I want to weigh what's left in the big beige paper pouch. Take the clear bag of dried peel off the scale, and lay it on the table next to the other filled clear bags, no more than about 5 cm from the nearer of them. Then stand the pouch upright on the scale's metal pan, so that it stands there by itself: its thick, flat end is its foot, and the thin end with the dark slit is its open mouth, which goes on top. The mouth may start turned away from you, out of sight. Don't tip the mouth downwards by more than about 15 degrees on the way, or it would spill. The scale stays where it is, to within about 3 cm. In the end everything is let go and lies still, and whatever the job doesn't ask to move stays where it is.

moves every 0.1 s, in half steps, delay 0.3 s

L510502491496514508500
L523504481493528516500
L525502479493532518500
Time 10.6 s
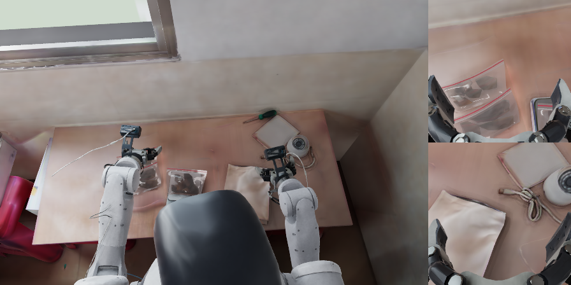C562 R550777373483558579597498522127e569773252 L430771390509560579600496491126e416759266

L527502479491532518500
L525502479491532520500
L525500479493534520500
L525502479493534518500
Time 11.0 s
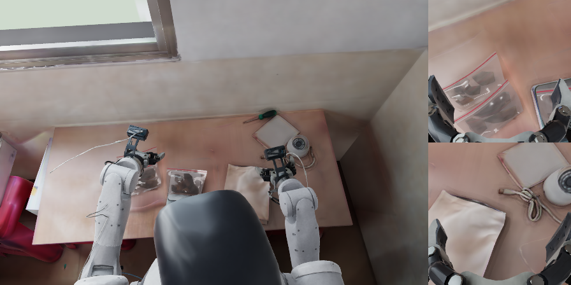C562 R550777373483558579597498522127e569773252 L434773386517566573596505473126e412757267

L525502479491532518500
L525504479491532520500
L525504479493534520500
L525504479491534518500e463468524
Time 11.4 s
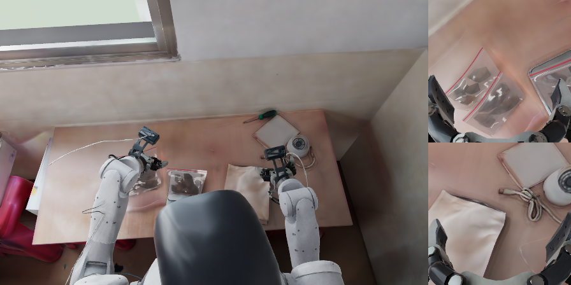C562 R550777373483558579597498522127e569773252 L440774381525573564585515450126e406754269

L523504479491532518500e460464530
L519504479493532522500
L525504479491532520500
L525502479491532518500e474460537
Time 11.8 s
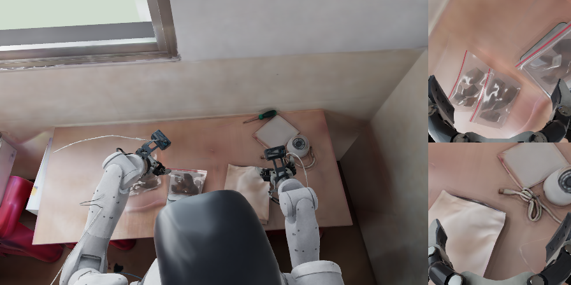C562 R550777373483558579597498522127e569773252 L446774377530580552568521430126e401750274

L523502481491532518500e468452538
L519508479493534522500
L525512477493534520500
L527518475491534520500e492464538
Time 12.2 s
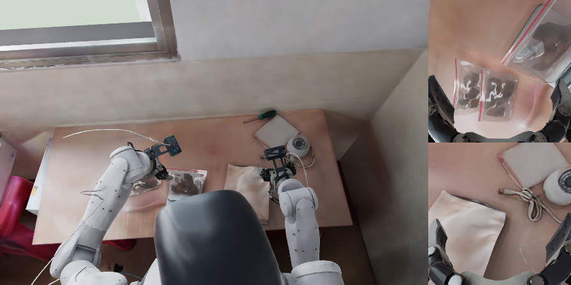C562 R550777373483558579597498522127e569773252 L451775372530587540546523415126e397743280

L531520476491532518500e492458542
L523526477491530520500
L521528479493526516500
L523522483495522512500e501474526
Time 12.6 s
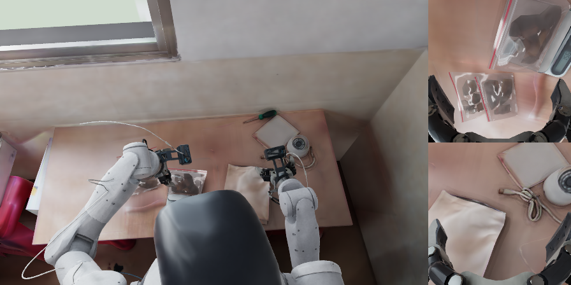C562 R550777373483558579597498522127e569773252 L457778367526593528521523405126e395737287

L517518485496516510500e495468526
L506514490496512510500
L506514490496510506500
L510512493498510504500
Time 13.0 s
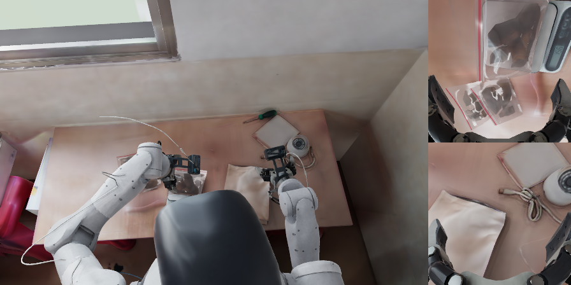C562 R550777373483558579597498522127e569773252 L462783362520596519500519402126e396732293

L510510493498508504500e493466520
L508510494498508506500e491458526
L498510496500508508500
L502508494498506504500
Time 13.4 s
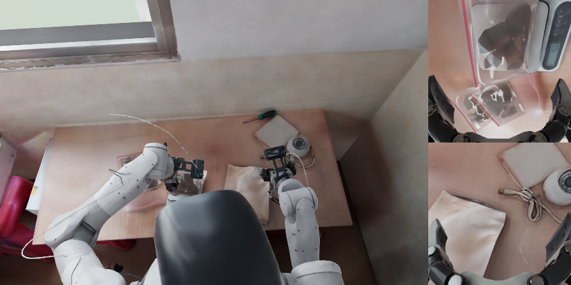C562 R550777373483558579597498522127e569773252 L463785360519597515494517402126e396730295

L502504498e498482510
Le496482510
L496500502
hold
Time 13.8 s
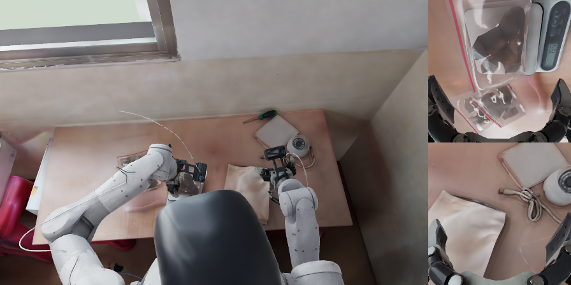C562 R550777373483558579597498522127e569773252 L464787359516598514489516402126e396725298

hold
hold
L504528504
L508556508
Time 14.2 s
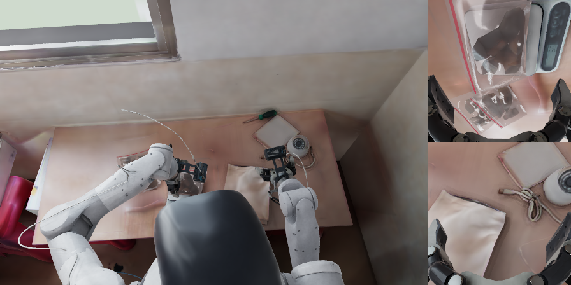C562 R550777373483558579597498522127e569773252 L464787359516598513488515402126e396724299

L510556500
L510548499e509496510
L510544502e509490514
L502534504
L502524498506500502500
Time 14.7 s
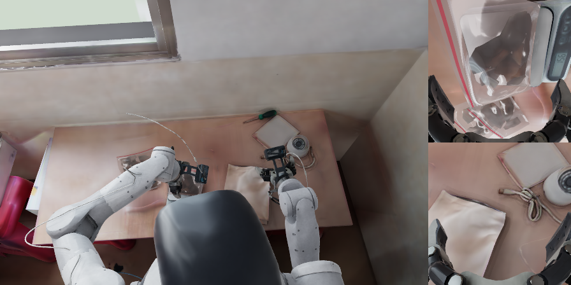C562 R550777373483558579597498522127e569773252 L466796361517598514489516402126e398727299

L502520492510500500500
L505516484
L501510484506502498500e482490493
L501504486512502499500e479488489
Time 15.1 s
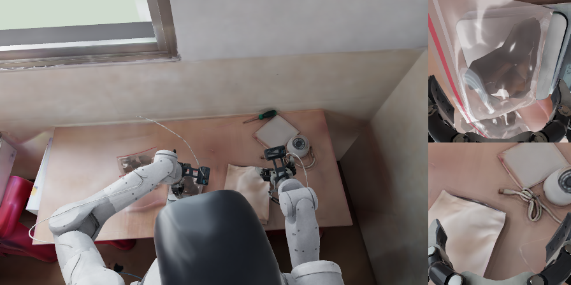C562 R550777373483558579597498522127e569773252 L466801362516597517489519402126e398726300

L497504484512502501500
L501504482510502499500
L501508480510502499500
L501508480510500499500
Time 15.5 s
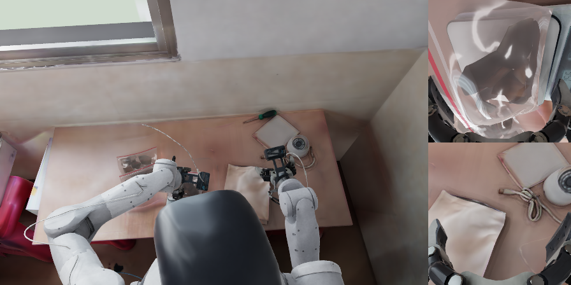C562 R550777373483558579597498522127e569773252 L466803360516596523489525404126e395726298

L501506482
L502504490
hold
hold
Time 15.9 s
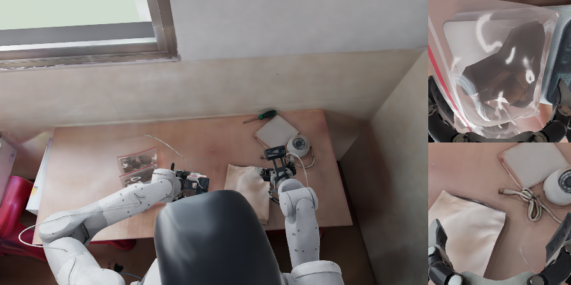C562 R550777373483558579597498522127e569773252 L466804357517594530490532406126e392727294

hold
L502500498500502500460
L502500498500502500460
L500500498500500500471
L500500500500500500473
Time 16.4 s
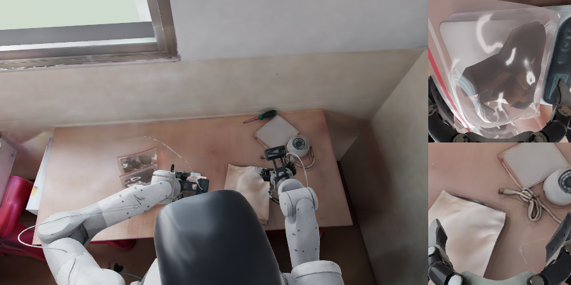C562 R550777373483558579597498522127e569773252 L466804357517594530489532406121e392727294

L500500500500500500473
L500500500500500500474
hold
hold
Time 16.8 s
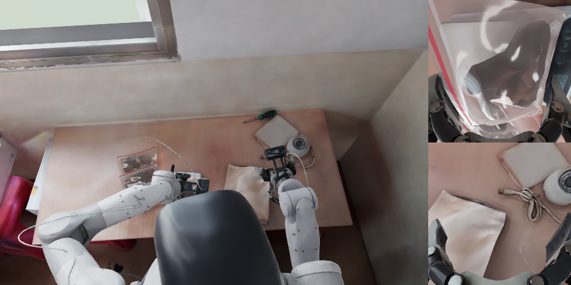C562 R550777373483558579597498522127e569772251 L466804356517594530489532406112e392726294

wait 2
R504502500508488494460 L486472495
R508504500517478487460 L474446491
R512512497509486488460 L480452499
R510512495510484491460 L470468495502494498490
R508504498519476487463 L455474486498488500490
R516514495517474483477 L435484483498478500490
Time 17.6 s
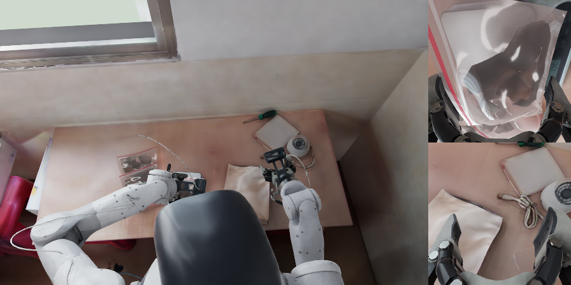C562 R551777373478553582595491531090e574771249 L463799355517594530489532406112e388724292

R514514495517474483491 L435494479496474498490
R512512497509486488500 L457502482496484500490
R512512497509484488500 L459502486498484500490
R510506499517476485500 L443502479496478500490
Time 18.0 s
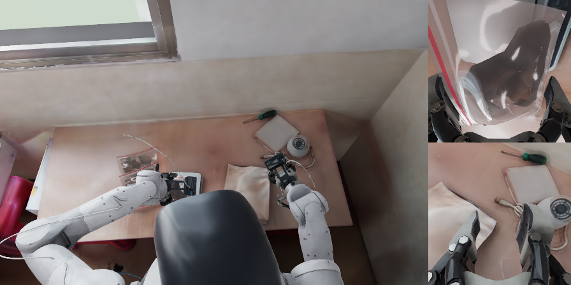C562 R552777373468544584587478545048e581769245 L453795352515594531500531405112e383720287

R514512497510486491500 L455502484496484502490
R510512497510486491500 L457502484498484500490
R510508497517476485500 L445502479496478498490
R512510497509484488500 L455502486496484500490
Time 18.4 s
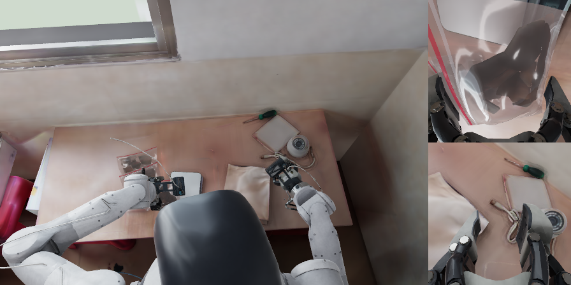C562 R554778373460539583577466553047e588765243 L443795349510595530513528405112e378717281

R512510499508486490500 L459502486498484500490
R508506498517476487500 L445504479496476500490e482490461
R514514497519472483500 L437516477496476500490e482490461
R514514497519474483500 L447522481498480498490
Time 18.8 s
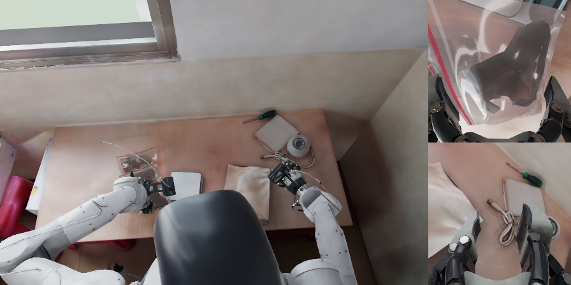C562 R555778372451534581566454559047e595761243 L434796345507595529526526407112e374714275

R512512497517474483500 L457536484498490500490
R512508497517472483500 L465546488
R516502499519472483500 L479544489
R516500501519474483500 L486538491
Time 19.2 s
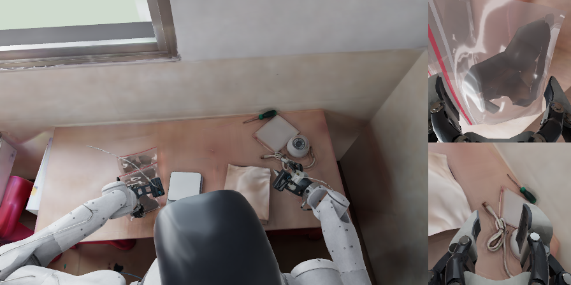C562 R557779372441529575549439562047e603757246 L424799342504596528537525411112e371713270

R514500501519474483500 L496530496
R514498501521472483500 L498526496
R516502501521472483500 L500514498
R514504501519474483500 L500506498
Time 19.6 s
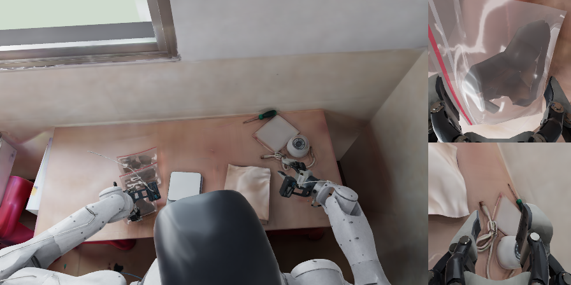C562 R559779371429527566528426561047e611750251 L420807341503596528538525411112e371714268

R512508501519474483500
R512510501521472483500
R512518503521474483500
R512522505519474485500
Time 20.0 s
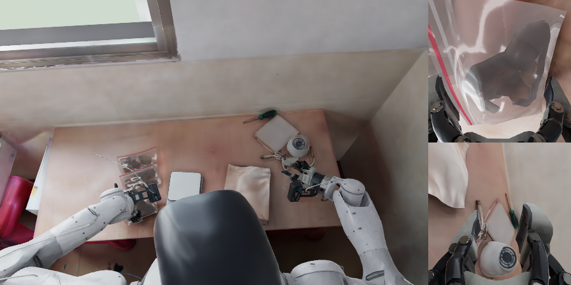C562 R561779371420526554507415552047e615745259 L420809340503596528538524411112e372715269

R508532502519474485500
R506538506521474485500
R502548504519474485500
R502548506517480489500
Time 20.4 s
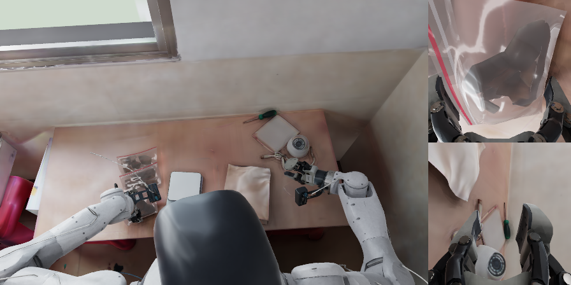C562 R563784370414529541487408537047e615744267 L420809340503596528538524411112e372715269

R500540506512484491500
R498532504508488492500
R500524506506490494500
R500522502506492496500
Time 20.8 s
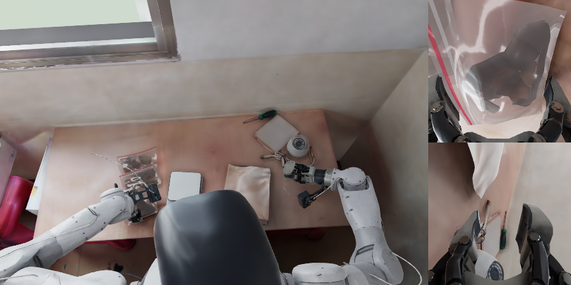C562 R563793370411534530472406521047e611747276 L420809340503596528538524411112e372715269

R500516504504494496500
R498516500504494496500e499492518
R498514502504494498500e501490518
R502518500502494496500
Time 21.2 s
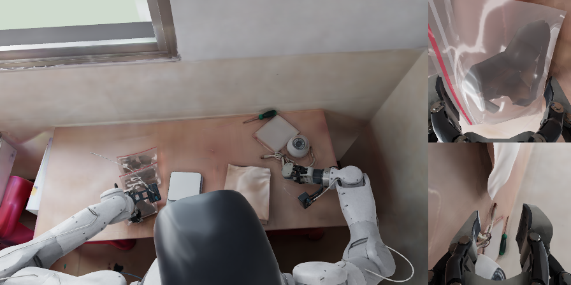C562 R563798370410536525467407514047e608748281 L420809340503596528538524411111e372715269

R502514502504496496500
R498510502
R498504500
hold
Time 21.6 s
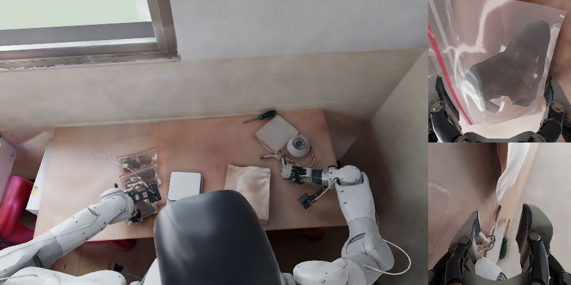C562 R563801370410537523464407510047e607747284 L420809340503596528538524411111e372715269

hold
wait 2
R478510505 L500500500500500500516
R457520510500498500500 L500498500500500500516
R449516509 L498470492500500500513
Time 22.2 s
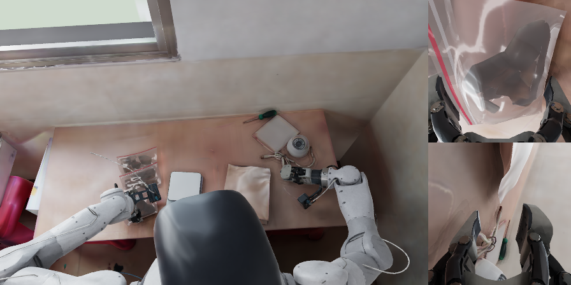C562 R563802371410537522464407509047e607747284 L420809340503596528538524411111e372715269

R457508512 L497442484
R474502507 L496444492
R472500505 L486444499
R472500507 L474436501
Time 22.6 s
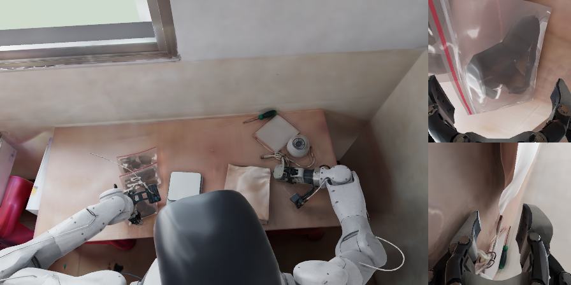C562 R555805372410537522464407509047e604749286 L420806338503596527538523411126e371713267

R472498505e502494508 L474442507
R476498505e502492508 L465450512
R478500505 L455450516
R478498507 L449448521
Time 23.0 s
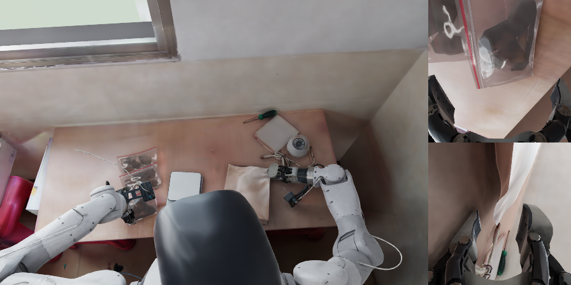C562 R550805373410537522464407509047e603750286 L416795337503596527538523411126e368706263

R482498505 L465466516
R492498502 L471472513
L473472511
L471472515
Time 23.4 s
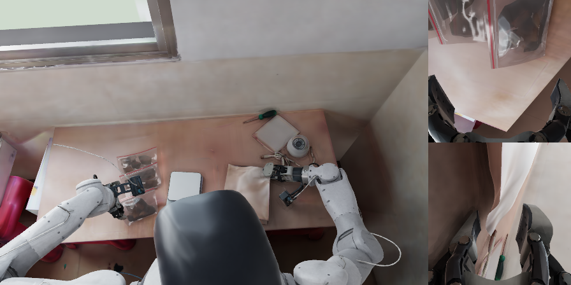C562 R546805374410537522464407509047e602750287 L409787339503596527538524410126e367700260

L477476511
L482480509
L484484507
L486486507
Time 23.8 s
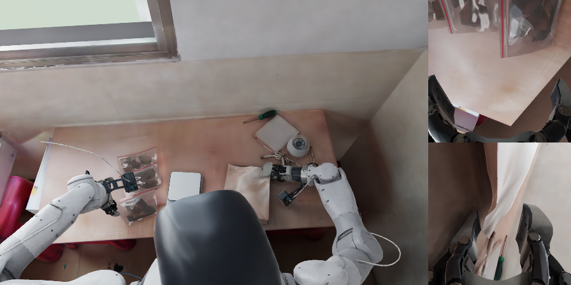C562 R545805374410537522464407509047e602750288 L404782341503596527538524410126e366698258

L488486507
L488484507
L488484505
L492488506
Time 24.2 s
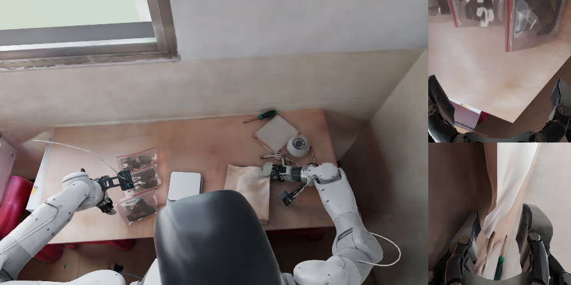C562 R545805374410537522464407509047e602750288 L401780342503596527538524411126e366697257

L496494504
L498496502
L498496502
L498496502
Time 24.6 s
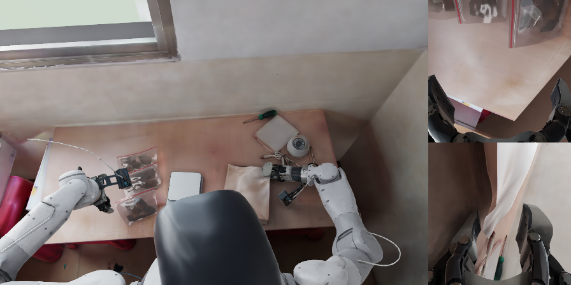C562 R545805374410537522464407509047e602750288 L400779342503596527538524411126e366696257

L498496502
L498496502
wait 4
R500500500500500500460
R500500500500500500460
R500500500500500500467
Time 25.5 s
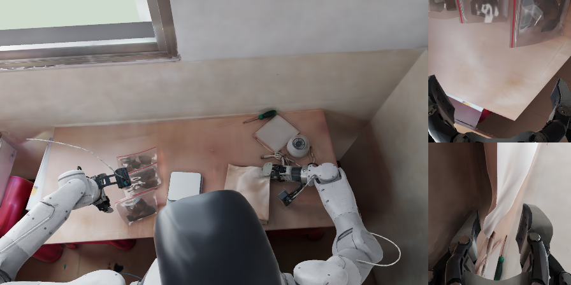C562 R545805374410537522464407509047e602750288 L400778343503596527538524411126e366696257

R500500500500500500480
R500500500500500500483
R500500500500500500485
R500500500500500500485
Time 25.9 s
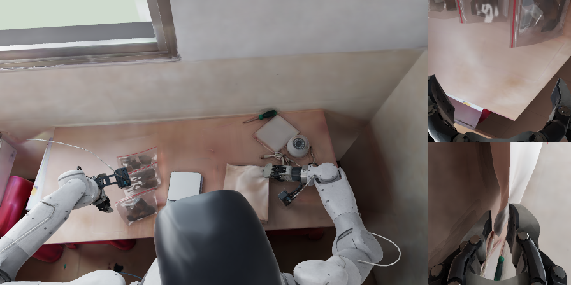C562 R545805374410537522464407509016e602750288 L400778343503596527538524411126e366696257

R500500500500500500485
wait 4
R500488500
R500474500
R498450498504500504490
R494432496510500508490
R492422496513498511490
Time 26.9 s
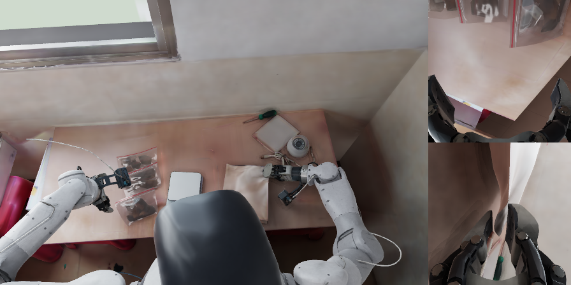C562 R545804375410538521463407509015e603749287 L400778343503596527538524411126e366696257

R490418494513498513490
R490416494513498513490
R490418494513498513490
R490418496513500513490
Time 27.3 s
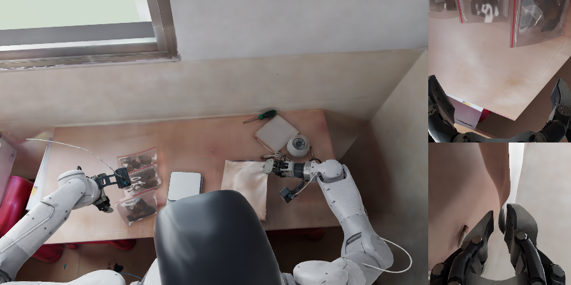C562 R544790374408531523469405502013e608746283 L400778343503596527538524411126e366696257

R492416494513500513490
R496450494508498508490
R498486498
hold
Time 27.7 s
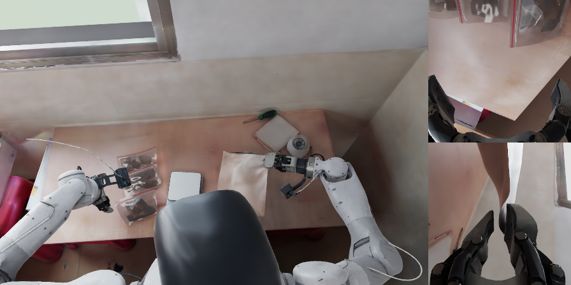C562 R542773373405520525478403493012e611744280 L400778343503596527538524411126e366696257

hold
hold
hold
R476478491514504497490
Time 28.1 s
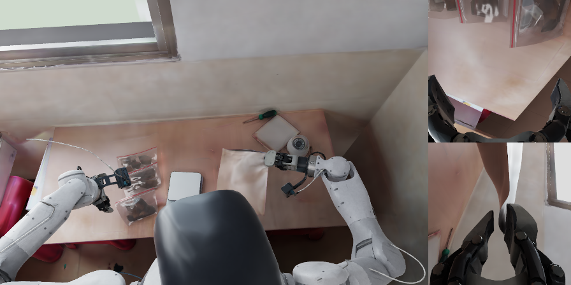C562 R541769373405517525480402491012e613743279 L400778343503596527538524411126e366696257

R455458482528508491490
R441448469535506490490
R439450469532506492490
R439454469532506492490
R439456469535506490490
R439460469534506492490
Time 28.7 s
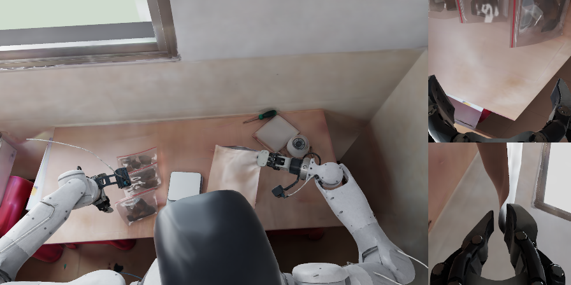C562 R533761371408517535473407474012e616740274 L400778343503596527538524411126e366696257

R439462471532506492490
R441470471532506492490
R439470471532506492490
R439480471530506492490e498502506
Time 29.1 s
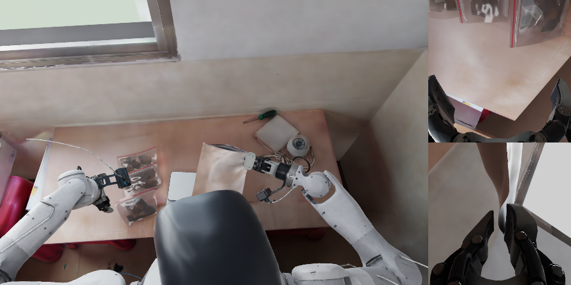C562 R521752366411514544464419453012e618739270 L400778343503596527538524411126e366696257

R437480471532506494490e525432553
R439486471532506492490
R441492471539508488490e513340639
R439500469545512484490e482338659
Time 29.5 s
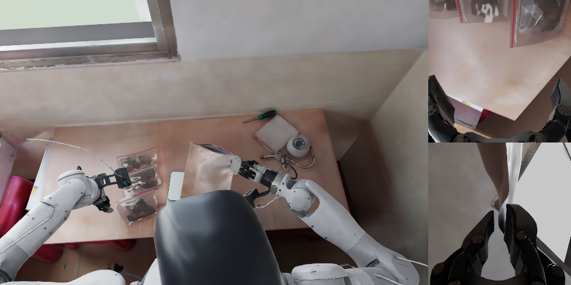C562 R510747362415508552456435438012e618739271 L400778343503596527538524411126e366696257

R441506469553516481490e445326681
R448516467557518477490e427348675
R460524468560518471490e416366658
R473528471558516469490e415392630
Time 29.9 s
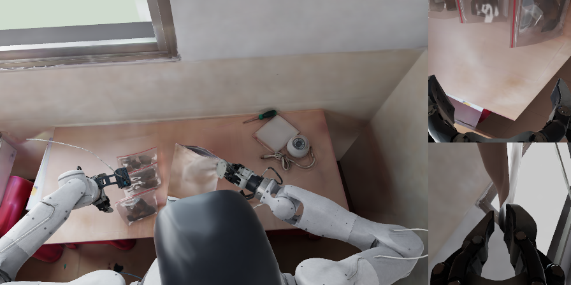C562 R498744358416501554456442431011e618726287 L400778343503596527538524411126e366696257

R489522477541508474490e433416589
R487516483523500485490e453456550
R484506493514502493491
R482506493510502497492
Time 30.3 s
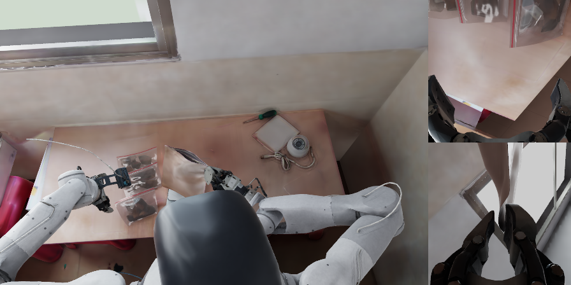C562 R489746353421493561444466424010e608713308 L400778343503596527538524411126e366696257

R486504493508502498493
R486502493508502498493e461486528
R486500493508502498493e454478532
R484502493510500497493
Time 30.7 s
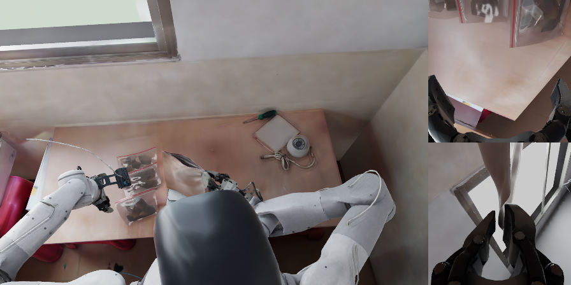C562 R487748352422492561441478422008e600708315 L400778343503596527538524411126e366696257

R490502496508502498493
R494502498e479492513
Re484488509
hold
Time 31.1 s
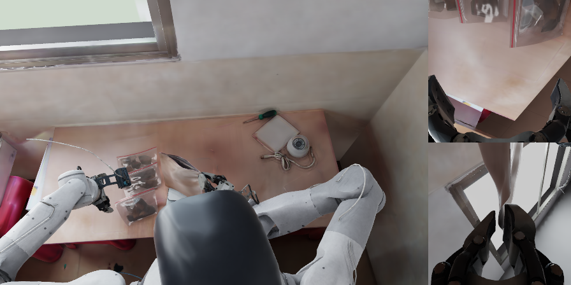C562 R484748351422489562440483422008e594706319 L400778343503596527538524411126e366696257

hold
hold
hold
R506506492506500504493
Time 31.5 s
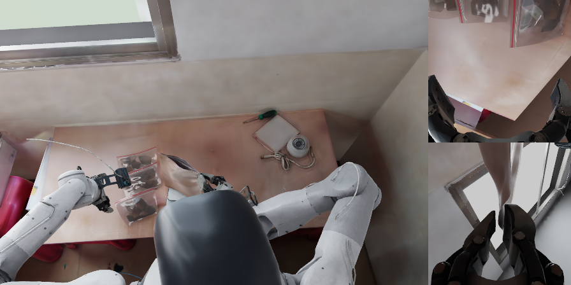C562 R483749350423489562440484422008e591706321 L400778343503596527538524411126e366696257

R511512483508500506493
R509522486e477500511
R507518486504500502493e473496515
R505512486508498502493
R507518486504500502493
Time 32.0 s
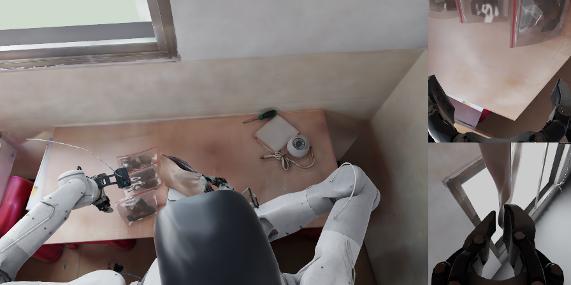C562 R485749349423484562440484422008e591708321 L400778343503596527538524411126e366696257

R504514492
R504512492502500500494
R504514490504500502494e488508505
R507516488504500502494e486510505
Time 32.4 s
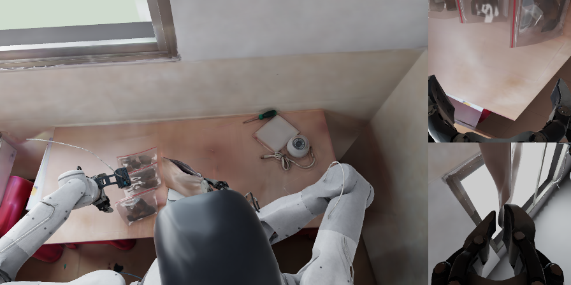C562 R486751347424480561440486421007e588709322 L400778343503596527538524411126e366696257

R505516488504498500494
R502512492
R500508496
R500506498
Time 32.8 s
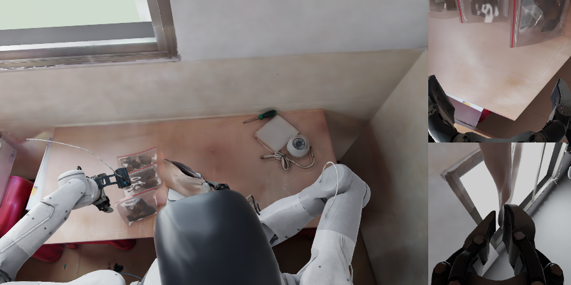C562 R487753345424476561440488421007e586711323 L400778343503596527538524411126e366696257

R500506498
R500506498
R500506498
R500506498
R500506498
R500506498
R500504500
R500504500
R500504500
R500504500
R500504500
R500504500
R500504500
R500504500498500500540
R500504500498500500540
R500500500500500502540
R500496502502500502521
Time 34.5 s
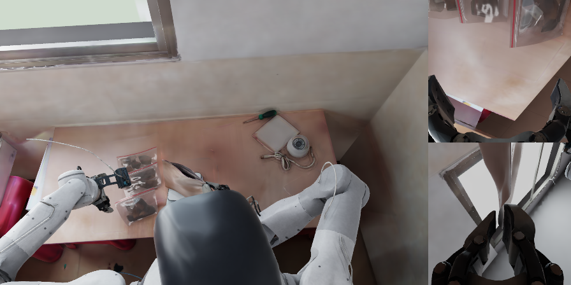C562 R487753344424476560441488420011e586711323 L400778343503596527538524411126e366696257

R500494502502500502508
R500494500
R500496500
hold
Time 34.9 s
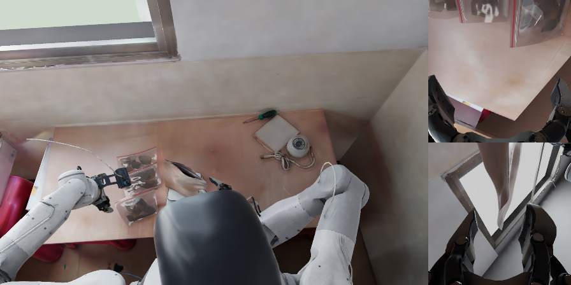C562 R487754344424477560441488420055e586712323 L400778343503596527538524411126e366696257

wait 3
R519498487498500498500
R535496472496500496500
R550496466492502494500
R550494468490500494500
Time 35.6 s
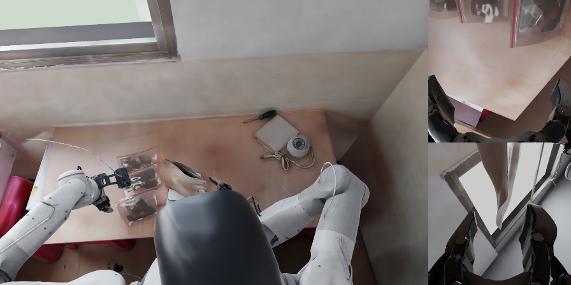C562 R488754344424476560441488420055e587711323 L400778343503596527538524411126e366696257

R535496478492500496500
R529496485492500496500
R529494487492500496500
R527494489494500496500
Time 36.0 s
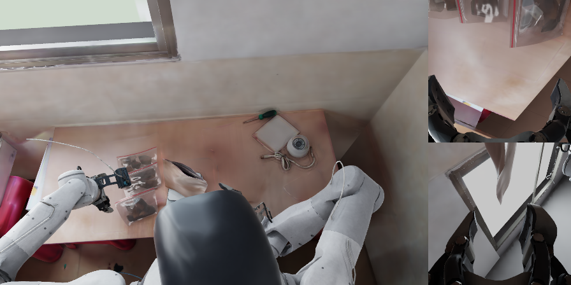C562 R496753338423481561441486421055e593707320 L400778343503596527538524411126e366696257

R522496491494500496500
R518498493494500496500
R514496495e500476500
R514498495496500496500e496476502
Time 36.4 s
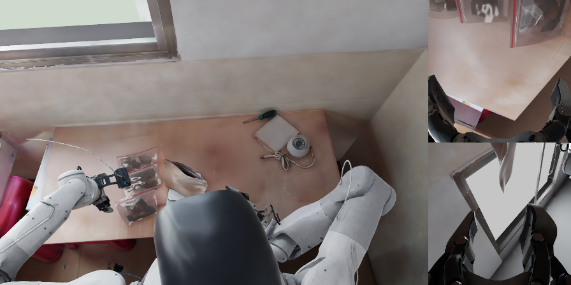C562 R502752335422486562440484421055e597702317 L400778343503596527538524411126e366696257

R512498493496500496500
R512498495496500496500
R510500497
R506498498
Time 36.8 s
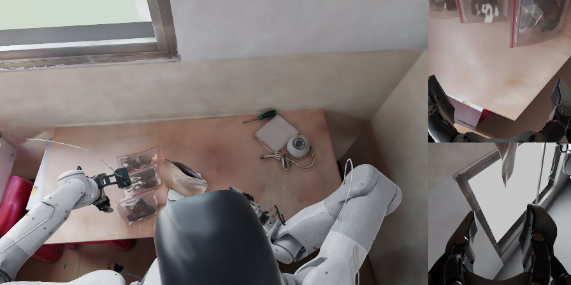C562 R505751334422489562440483422055e598698317 L400778343503596527538524411126e366696257

hold
hold
hold
hold
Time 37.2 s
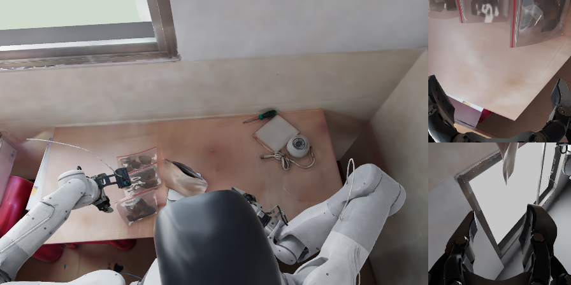C562 R506751334422491562440483422055e599695316 L400778343503596527538524411126e366696257

hold
hold
hold
hold
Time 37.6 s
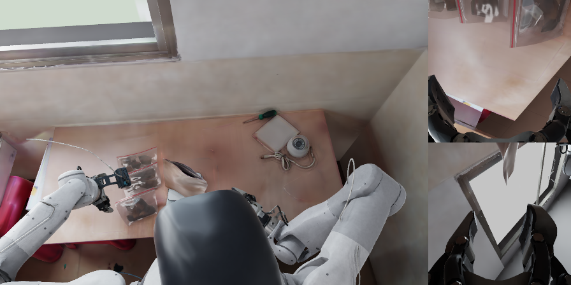C562 R506751334422491562440483422055e599695316 L400778343503596527538524411126e366696257

hold
hold
hold
hold
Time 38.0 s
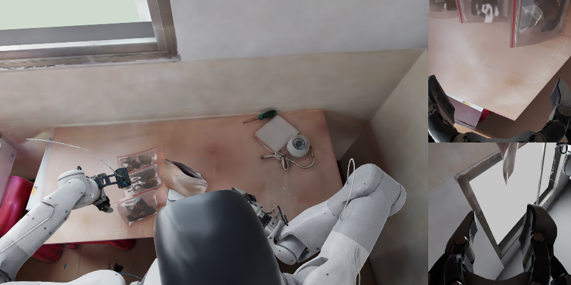C562 R506751334422491562440483422055e599695316 L400778343503596527538524411126e366696257

hold
hold
hold
hold
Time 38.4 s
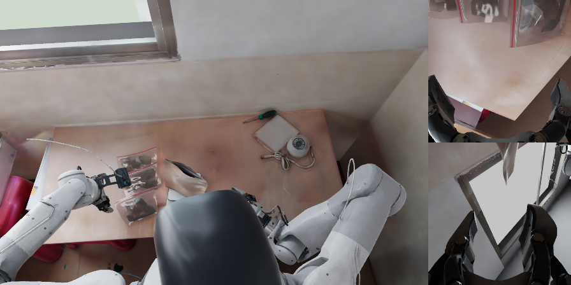C562 R506751334422491562440483422055e599695316 L400778343503596527538524411126e366696257

done
